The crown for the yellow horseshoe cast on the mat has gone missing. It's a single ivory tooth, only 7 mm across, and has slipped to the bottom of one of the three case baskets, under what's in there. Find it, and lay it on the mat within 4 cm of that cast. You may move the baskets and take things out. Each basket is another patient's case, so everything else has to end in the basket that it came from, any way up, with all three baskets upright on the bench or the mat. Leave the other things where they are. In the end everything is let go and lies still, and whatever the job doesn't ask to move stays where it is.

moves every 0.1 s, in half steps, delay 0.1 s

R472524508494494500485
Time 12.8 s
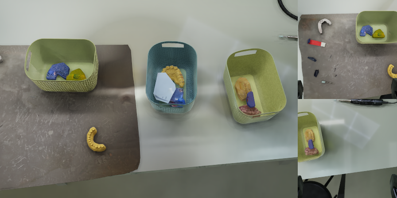C568 R591640320502589545600499498098 L414638323501588547600500499098

R445550517486488499485
R416578529480482497471
R402594536476482497478
R396602536472484496468
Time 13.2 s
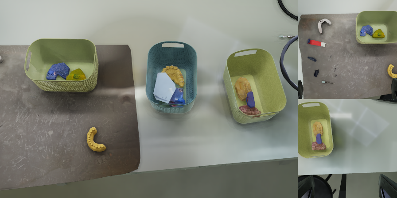C568 R578651323496593535599500512063 L414638323501588547600500499098

R396602536472486496478
R412604537478488495476
R426606537482490495486
R456604529488498497493
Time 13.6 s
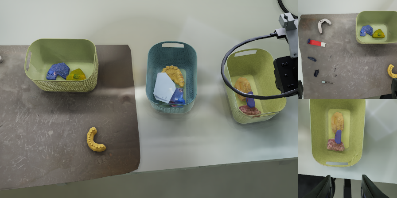C568 R561669330494598521597501524028 L414638323501588547600500499098

R477600525494502498500
R495564512
R500530504
R500506504
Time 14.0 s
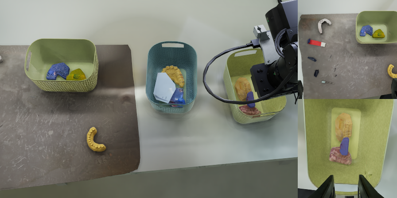C568 R558682332495598517597501524028 L414638323501588547600500499098

R498500506
R498500506
R498500506
R498500504
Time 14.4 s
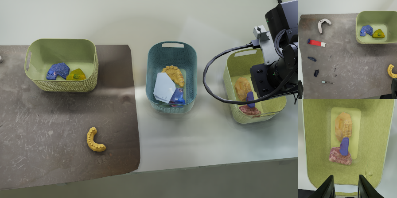C568 R558681332495598518597501523028 L414638323501588547600500499098

hold
hold
hold
hold
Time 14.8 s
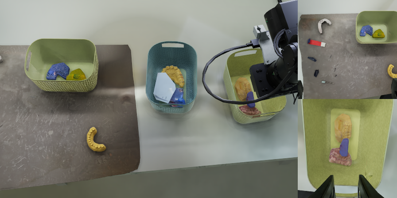C568 R558682333495598518597500523028 L414638323501588547600500499098

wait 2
R496530506492502498500
R493558510482506495500
R492558508482506495500
R493554510488506497500
R495540514496506498500
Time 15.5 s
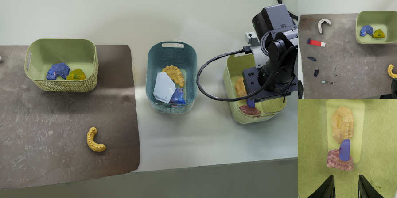C568 R557692333498600508598500521028 L414638323501588547600500499098

R497544512494506498500
R498538502492504498500
R500534498
R500530496
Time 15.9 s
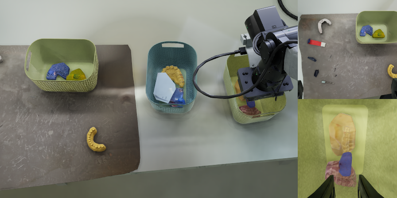C568 R556698336499600506598500519028 L414638323501588547600500499098

R502530494
R502528492
R502524492
R502520494
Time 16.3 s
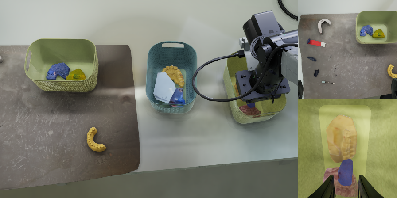C568 R556702336499600506598500518028 L414638323501588547600500499098

R502520494
R502520494
R502516494
R502512494
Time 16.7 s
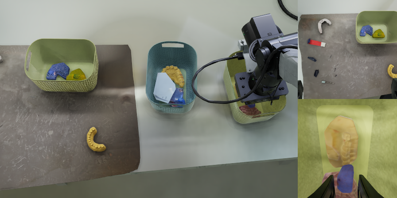C568 R556704336499600506598500518028 L414638323501588547600500499098

R502508494
R502508494
R502508494498500500495
R502506494498500500495
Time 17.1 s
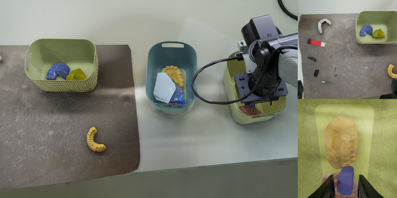C568 R556705336499600506598500518026 L414638323501588547600500499098

R502504494498500500492
R500502496500500500492
R500502498500500500492
R500500500500500500492
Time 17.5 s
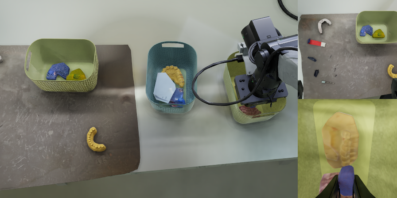C568 R556706335499600505598500518017 L414638323501588547600500499098

R500500500500500500493
R500500500500500500495
R500500500500500500506
hold
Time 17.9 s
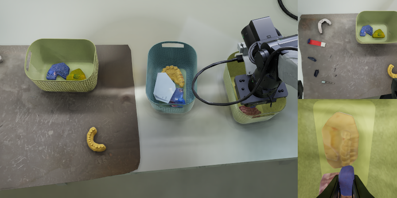C568 R556706335499600505598500518016 L414638323501588547600500499098

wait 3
R497466510508500504500
R493432520517500509500
R488436539519502513500
R484444561519502515500
R478456573517502517500
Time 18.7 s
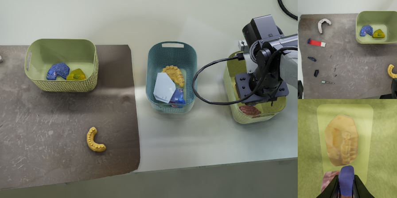C568 R555702337497600509598501519016 L414638323501588547600500499098

R480470573515502517500
R486484559511502515500
R488494537507500512500
R489496523504500508500
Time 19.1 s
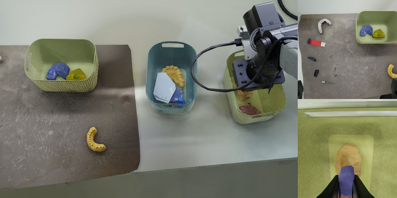C568 R553702344492599513598506518016 L414638323501588547600500499098

R491498515502498506500
R491500511
R490502507
R494506506
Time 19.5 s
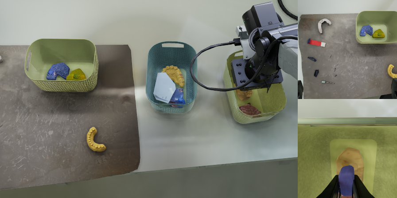C568 R552703345491599514598506518016 L414638323501588547600500499098

R498512502
R498516500
R498514498
R498512498
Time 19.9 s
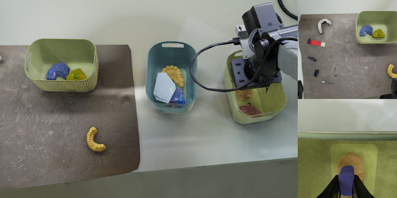C568 R552704346490598516598507518016 L414638323501588547600500499098

R500510494
R502506496
hold
hold
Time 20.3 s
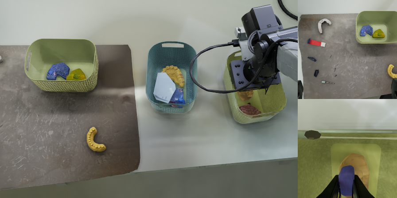C568 R552705345490598514598508518017 L414638323501588547600500499098

hold
R500500500498500500514
R500500500498498500512
R500498500498500500507
R502494500
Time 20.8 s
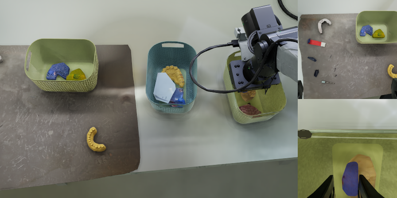C568 R551706345489598513598509518028 L414638323501588547600500499098

R500454508506502500500
R499418514512504501500
R504406502512516497500
R513402489514528493500
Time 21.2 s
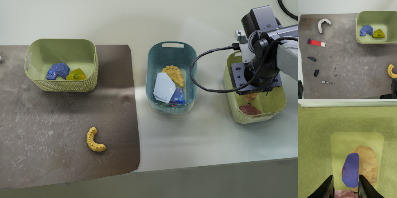C568 R552703342490599509598508516028 L414638323501588547600500499098

R517422483511532491495
R513446485510532491495
R513466483504530492494
R515478475500530492500
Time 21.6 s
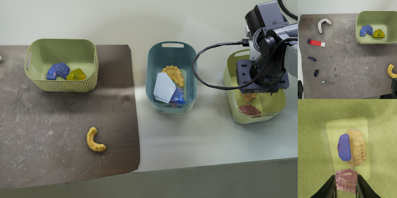C568 R555696338497600509600503502023 L414638323501588547600500499098

R511490483504524494500
R508498492506518496500
R506502496504514496500
R502500502506510498500
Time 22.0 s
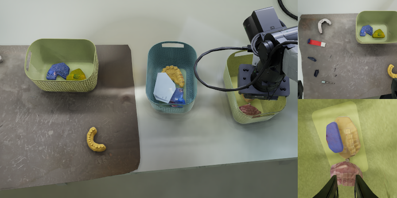C568 R556698335500600506600500492021 L414638323501588547600500499098

R502504502506508498500
R502508500504506498500
R502510500504506498500
R502512502504506498500
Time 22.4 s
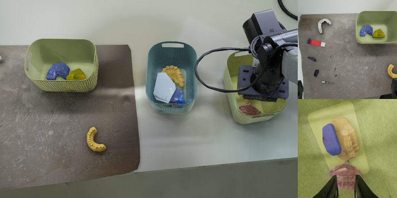C568 R556700335500600507599501489021 L414638323501588547600500499098

R502508500
R502504500
hold
hold
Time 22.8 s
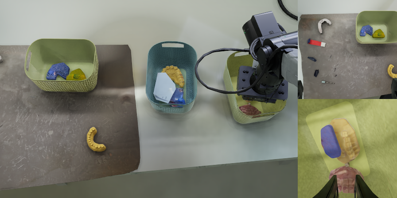C568 R556700335500600508599501487021 L414638323501588547600500499098

hold
hold
hold
hold
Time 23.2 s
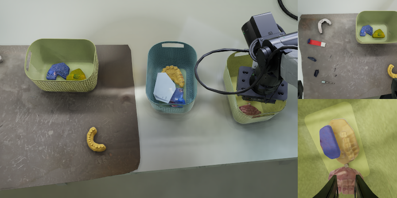C568 R556701335501600508599500487021 L414638323501588547600500499098

hold
hold
R504498500496530498495
R508496500492560498495
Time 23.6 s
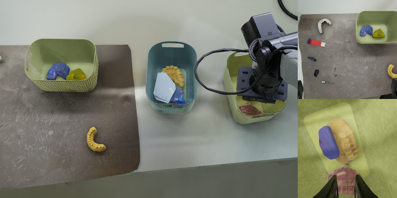C568 R556701335502600508599499484019 L414638323501588547600500499098

R512496505490584497492
R509488517494598498493
R510482525498606496494
R509484523498610496500
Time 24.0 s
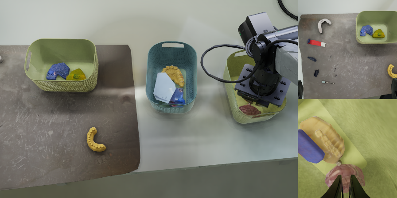C568 R558702332507600497584492446008 L414638323501588547600500499098

R511492523496612500500
R515498521492614504500
R513504517490604509500
R505510516491594511500
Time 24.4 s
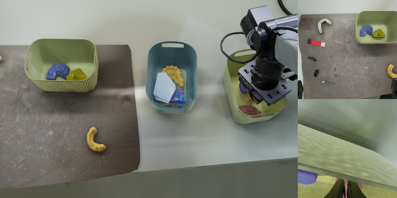C568 R560703333505599488544487411007 L414638323501588547600500499098

R497520514496562502500
R495526514498536494500
R491518523502518496500
R490508531504510500500
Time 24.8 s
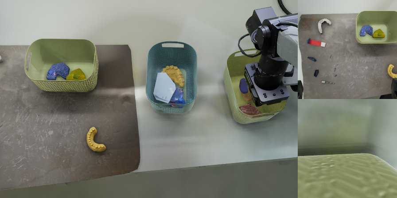C568 R560708333503598482520482404007 L414638323501588547600500499098

R486496539508506504500
R483490545510504505500
R486490537508502506500
R488492529506502506500
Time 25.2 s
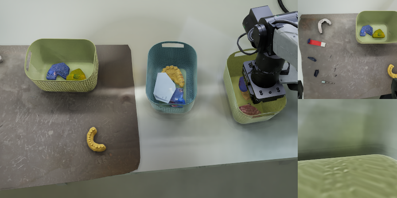C568 R559709336503599484518484403007 L414638323501588547600500499098

R489492521504502506500
R489492521504502506500
R489492521504500506500
R491492521504500504500
R493494514
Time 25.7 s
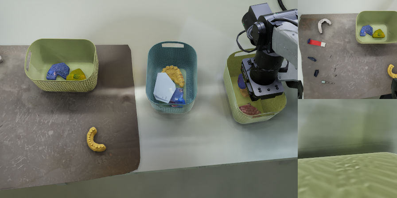C568 R558708338502599485518485403007 L414638323501588547600500499098

R496496508
R498498502
hold
hold
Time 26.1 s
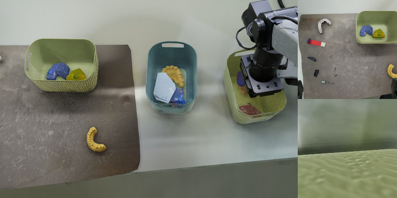C568 R558708339501599486518486403007 L414638323501588547600500499098

hold
R500498496503500510495
R498498494505502518495
R497498484504502526500
R503492476504502528500
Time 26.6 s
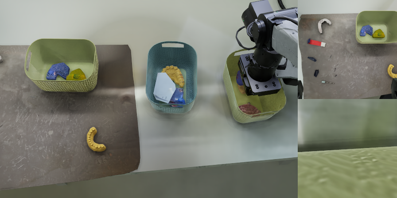C568 R556710340495599487518488402000 L414638323501588547600500499098

R492484474510500529500
R482480475514498527500
R480482473511496521500
R484486473505496516500
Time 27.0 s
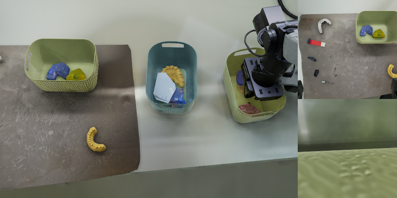C568 R554709338482598494517497402000 L414638323501588547600500499098

R486492475501496512500
R487494477500496508500
R491494479500498506500
R497496476494498504500
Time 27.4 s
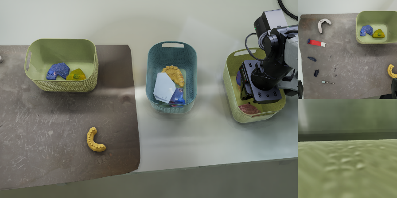C568 R553710337478597494517497402000 L414638323501588547600500499098

R498498472490498501500
R501498476490498501500
R501498482494498500500
R499498490
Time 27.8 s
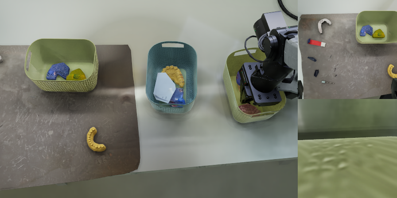C568 R552710335477597490517494402000 L414638323501588547600500499098

R499498490
R499498490
R499498490
R500498492
R500498492
R500500494
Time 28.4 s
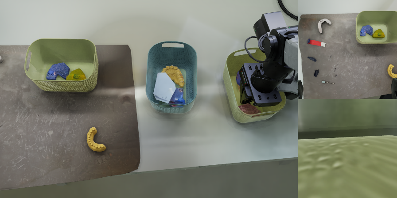C568 R552710335477597490517494402000 L414638323501588547600500499098

R500500494
R502500494
R502500494
R502500496
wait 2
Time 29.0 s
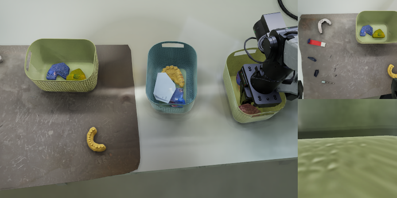C568 R552710334477597489518493402000 L414638323501588547600500499098

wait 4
R508498502502500492500
R514498503501500484500
R522498505501500476500
R529498510502500470500
R533498520504500466500
R534496528508500461500
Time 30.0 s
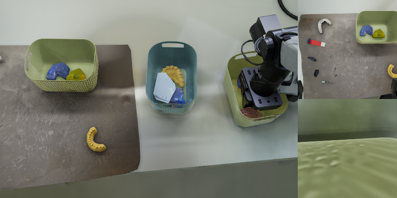C568 R555710332488598486520489403000 L414638323501588547600500499098

R528488530504502468500
R520482527500502474500
R520488529503504476500
R522502527505504476500
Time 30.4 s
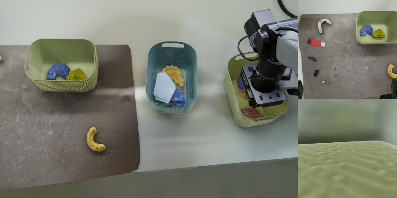C568 R557706333500599486521487403000 L414638323501588547600500499098

R523510523504502474500
R521510523503504478518
R517510523503504482518
R511510523503504486512
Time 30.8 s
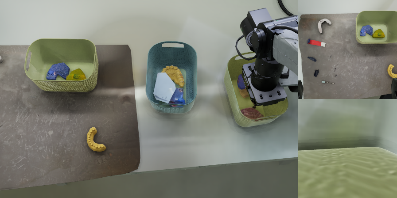C568 R560706333508599487520486403017 L414638323501588547600500499098

R507510522503504490500
R505510520504504492500
R505510520502504492500
R503508516502504494500
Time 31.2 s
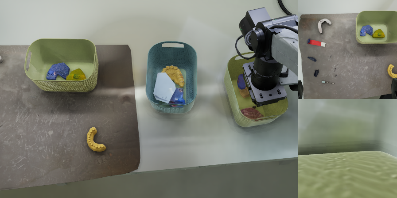C568 R561706335511599488519486403018 L414638323501588547600500499098

R503504510
R500502504
hold
hold
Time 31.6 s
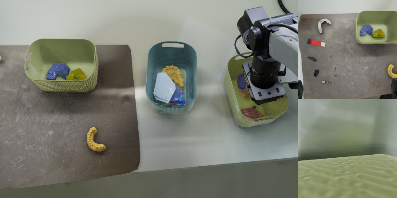C568 R561707336513598488518486403018 L414638323501588547600500499098

hold
hold
R496500498503500510495
R494500496503500520495
R491500489502500530493
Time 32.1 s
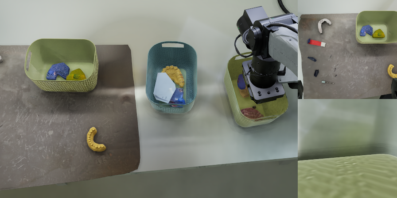C568 R560707337511599490518488402013 L414638323501588547600500499098

R491500477500500534494
R484494475504500540495
R476488475507498544495
R476486475504498536500
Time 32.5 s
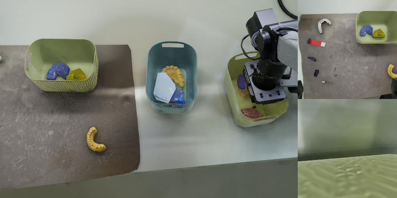C568 R558709336495600492517493402000 L414638323501588547600500499098

R481490477502496526500
R481496479499496518500
R485498479499496512500
R491500477492498508500
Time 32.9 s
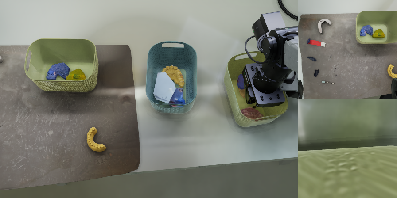C568 R556710335487599492517494402000 L414638323501588547600500499098

R496504472486498505500
R497502478488498505500
R497502486492498504500
R496500494496498506500
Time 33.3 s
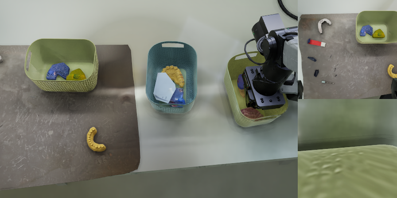C568 R556710333487598488517490402000 L414638323501588547600500499098

R496498496498498506500
R496498496498498506500
R496498494498498506500
R496498494
R498498496
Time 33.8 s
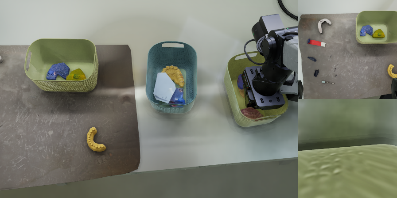C568 R555710333486598488518490402000 L414638323501588547600500499098

R498498496
hold
hold
hold
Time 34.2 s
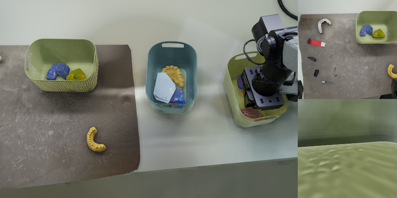C568 R555710332485598487519490402000 L414638323501588547600500499098

R508500500499500490500
R514500501501500482500
R520500505503500476500
R525500509502500470500
R525502509502500470500
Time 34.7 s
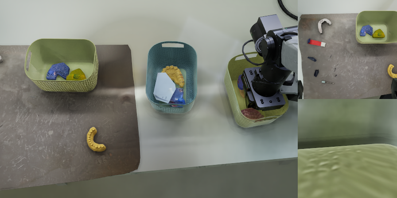C568 R556710332492599486520488403000 L414638323501588547600500499098

R527504510502500470500
R521506509503502478500
R517504509503504484500
R510504507501504490500
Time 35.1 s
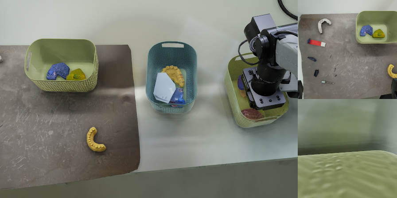C568 R559710332501599487520487403000 L414638323501588547600500499098

R506502506502504492500
R506502506502504492500
R504502506502504494500
R504502506502502494500
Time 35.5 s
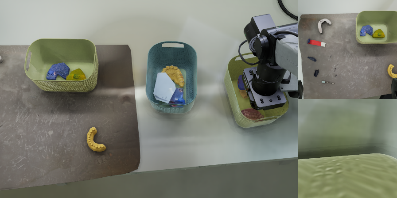C568 R560710332503599487519487403000 L414638323501588547600500499098

R502502504
hold
hold
hold
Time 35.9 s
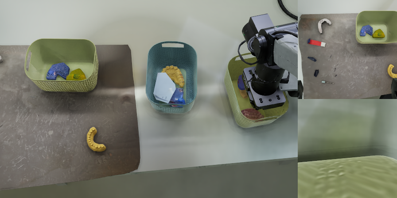C568 R560710333505599487518487403000 L414638323501588547600500499098

hold
R504500502500500494500
R510500505501498486500
R516500505501498480500
R522500503503498478500
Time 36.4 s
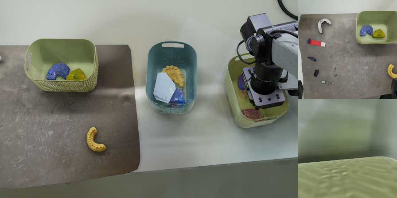C568 R561710333510599487519486403000 L414638323501588547600500499098

R520500503501500482500
R518498499501500486500
R514500497499500490500
R510500497500500494500
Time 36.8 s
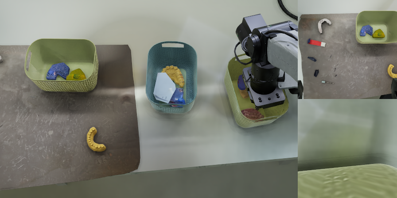C568 R563710334518598488518485403000 L414638323501588547600500499098

R508500496
R504500496
R504500496
R504500496
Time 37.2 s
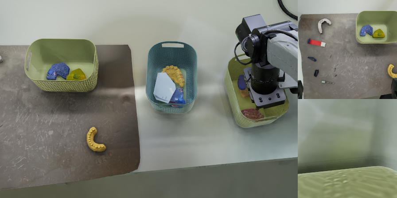C568 R564710334519597488518485403000 L414638323501588547600500499098

R504500496
R502500496
R502500496
hold
R504500496498500498500
R506500496496498496500
R506500496
R504502498
R500502500498500500518
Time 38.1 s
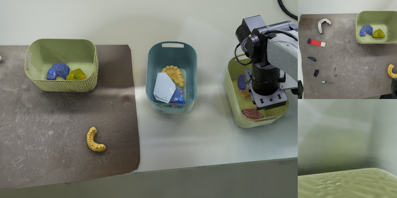C568 R564710333520597487518483403000 L414638323501588547600500499098

R500502498498500500518
R494502498496500504512
R488504499496500508500
R480504499497502512500
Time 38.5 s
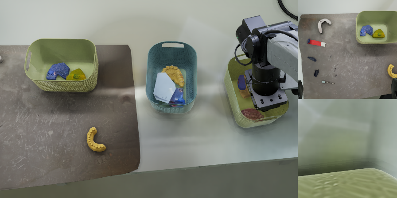C568 R564710332521597485518482403018 L414638323501588547600500499098

R476504501497502516500
R478504501499502514500
R482502503499500510500
R486502503500500508500
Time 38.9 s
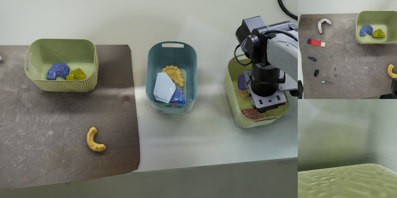C568 R563710331517597484518481403018 L414638323501588547600500499098

R488502505500500508500
R488502505500500508500
R488502505500500508500
R490500505
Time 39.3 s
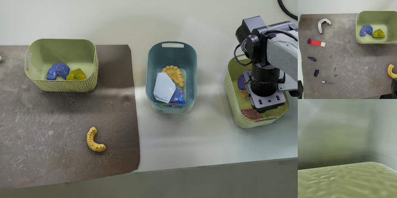C568 R562710331515597484518481403018 L414638323501588547600500499098

R492500504
R496500504
R498500504
hold
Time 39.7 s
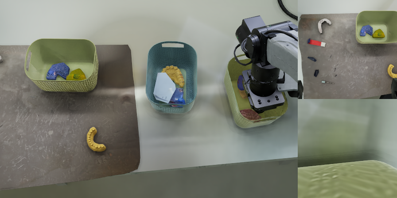C568 R561710331513598484518481403018 L414638323501588547600500499098

hold
hold
hold
R500500502500500500495
R498500500500500500495
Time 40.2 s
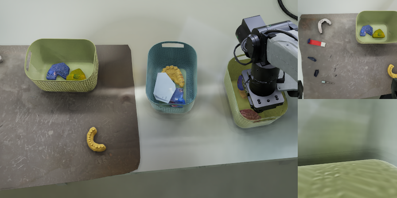C568 R561710331513598484518482403016 L414638323501588547600500499098

R496500500500500500494
R496500500500500502500
R498500500
R498502500
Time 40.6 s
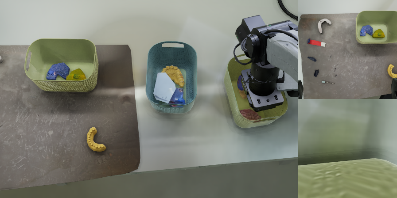C568 R560710331512598484518482403011 L414638323501588547600500499098

R500504500
R500504498498500498500
R502504498498500498495
R502504498498500500495
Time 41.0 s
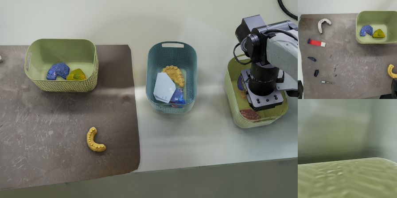C568 R560710332512598484518482403006 L414638323501588547600500499098

R502504498498500500495
R502504498498500498495
R500504498
R502504498498500500506
R502504496
R502504496
R500504496
R500504496
R500504496
R502504496
R502504496
R500502496
R500462502504500500500
R500422508508500502500
R499392516514498503500
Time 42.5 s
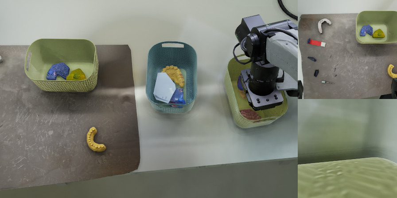C568 R561709330513597480518478404005 L414638323501588547600500499098

R496372530522496505500
R487348525524486507500
R479332517526478506500
R432366504529468508500
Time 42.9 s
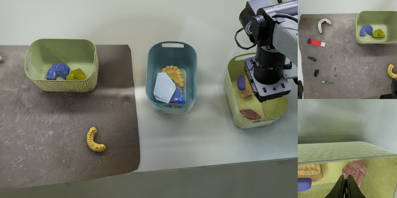C568 R560691332512598483522481404005 L414638323501588547600500499098

R383404491531460510500
R352452475522458507500
R346476471516462505500
R348478475516466507500
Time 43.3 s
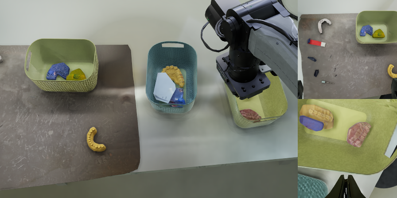C568 R538684328511599495547490413005 L414638323501588547600500499098

R348484477516470507500
R352492475516472507500
R352494477519472509500
R367504480518474507500
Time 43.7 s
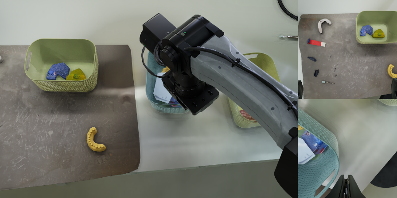C568 R512686323508600502566496425005 L414638323501588547600500499098

R379512483518476507500
R391522485516476505500
R395526486516476505500
R393530486516474507500
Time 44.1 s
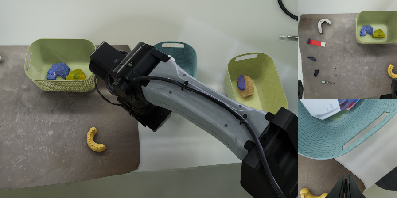C568 R492693319505600508577501437005 L414638323501588547600500499098

R393530486518472507500
R397528488516472505500
R401524488516472505500
R436506498514480505500
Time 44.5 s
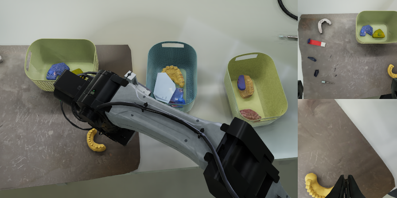C568 R474703315501599513586505449005 L414638323501588547600500499098

R468488506512490505500
R489472513510496505500
R491468517510500505500
R493468514510500505500
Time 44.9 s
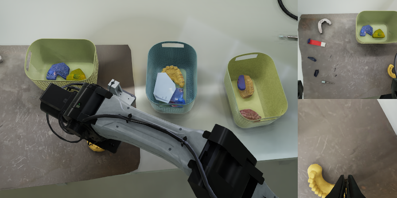C568 R471705313501599514589506454005 L414638323501588547600500499098

R493470514508500506500
R497476510506500504500
R496476508506500504500
R498482504
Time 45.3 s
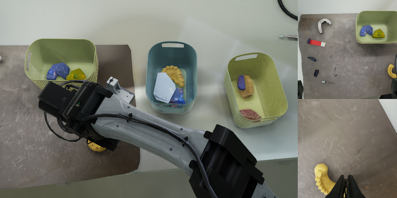C568 R470704314500599516589508455005 L414638323501588547600500499098

R498484502
R498484500
R498486500
R498488498
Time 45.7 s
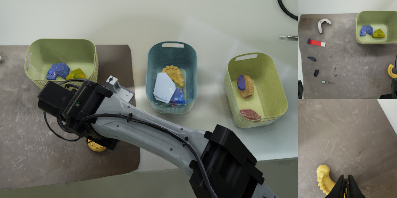C568 R470703315500598517589508455005 L414638323501588547600500499098

R498488500
R498488500
R498490500
R500494498
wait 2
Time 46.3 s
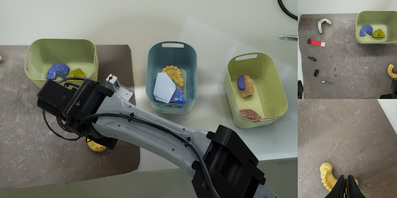C568 R470701315498598518589510455005 L414638323501588547600500499098

R502506498
R504508498
R502506498
R502506498
R502506498
R502506500
R502520500
R500532500
R502542500
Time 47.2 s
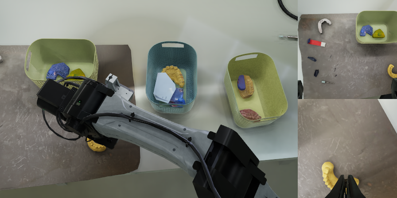C568 R469702315497598519588511455005 L414638323501588547600500499098

R506538498
R508536496
R506536496
R506538496
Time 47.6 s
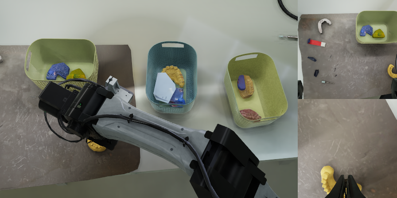C568 R469705316497598519588511455005 L414638323501588547600500499098

R506536496
R508536496
R510538495
R508532496
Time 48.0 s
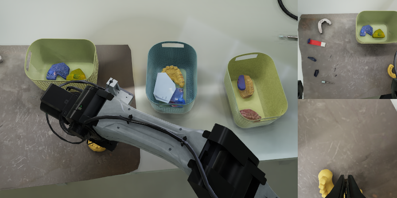C568 R469707316497598519588512455005 L414638323501588547600500499098

R508528496
R508524496
R508524496
R508524496
R506522496
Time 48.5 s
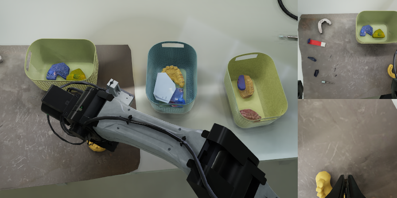C568 R469708315497598519588511455005 L414638323501588547600500499098

R506520496
R504518498
R504516498
R502512498
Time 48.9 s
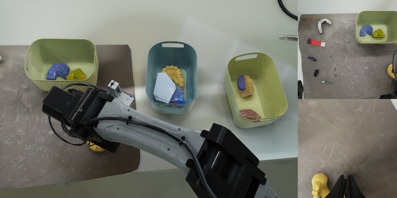C568 R470709315498598519588511455005 L414638323501588547600500499098

R502512498
R502512500
R502512500
R502510498
R500504498
hold
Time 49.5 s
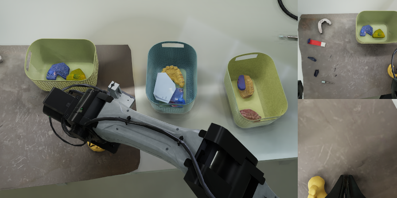C568 R470711315499598518589509455005 L414638323501588547600500499098

R500500500500502502514
R500498500500502502511
R500492500500502502506
R500486500
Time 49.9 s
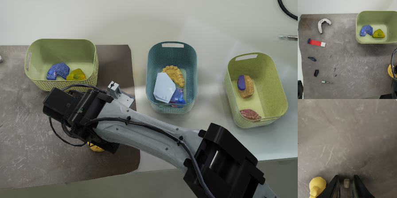C568 R469711315498598518589510455017 L414638323501588547600500499098

R498462504500500504500
R494438508502500508500
R491422511505500512500
R485410517507502516500
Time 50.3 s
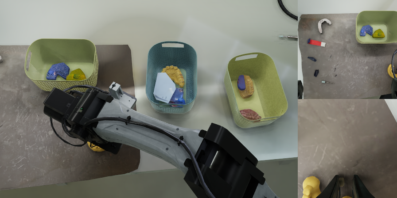C568 R471710314500599517589507455017 L414638323501588547600500499098

R491392517507502516500
R491372519509502517500
R493380518507500514500
R497394516505500510500
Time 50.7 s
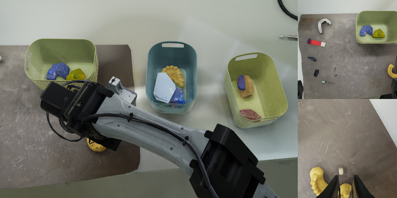C568 R472701314502599516589506454017 L414638323501588547600500499098

R493422514505500510500
R491458515504500508500
R495484510
R497490510
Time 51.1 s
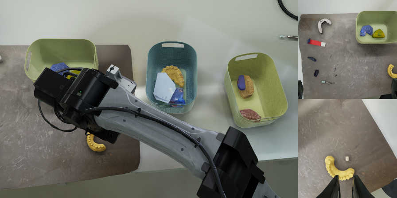C568 R472692315500598517588509454017 L414638323501588547600500499098

R495486510
R495482510502500506500
R496486508
R500492504
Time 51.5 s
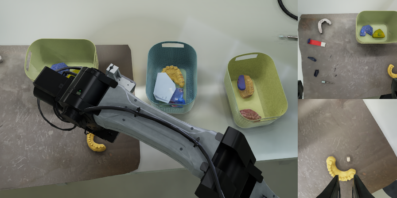C568 R472692316499598518588509453017 L414638323501588547600500499098

R500492500
R498492500
R498492498
R498492500
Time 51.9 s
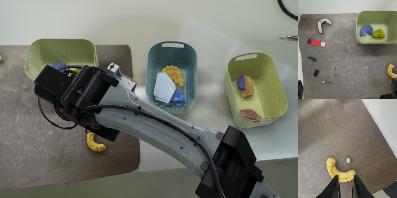C568 R472692316499598518588509454017 L414638323501588547600500499098

R498492500
R500492500
R500494500
R500494500
R500494500
R500494500
R500494500
R500494500
R500494500
R500494500
R500494500
R500496500
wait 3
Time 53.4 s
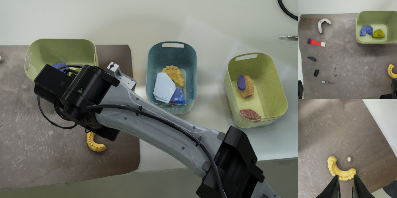C568 R472691316498598518588510454017 L414638323501588547600500499098

hold
hold
hold
hold
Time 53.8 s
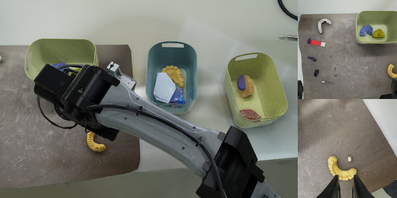C568 R471691316498598518588510454017 L414638323501588547600500499098

hold
hold
hold
hold
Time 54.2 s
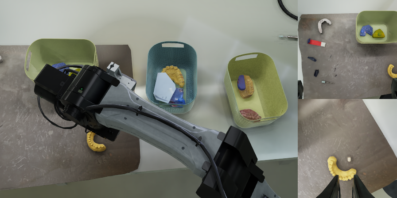C568 R472691316498598518588510454017 L414638323501588547600500499098

hold
hold
hold
hold
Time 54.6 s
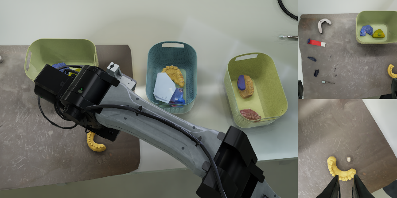C568 R472691316498598518588510454017 L414638323501588547600500499098

done
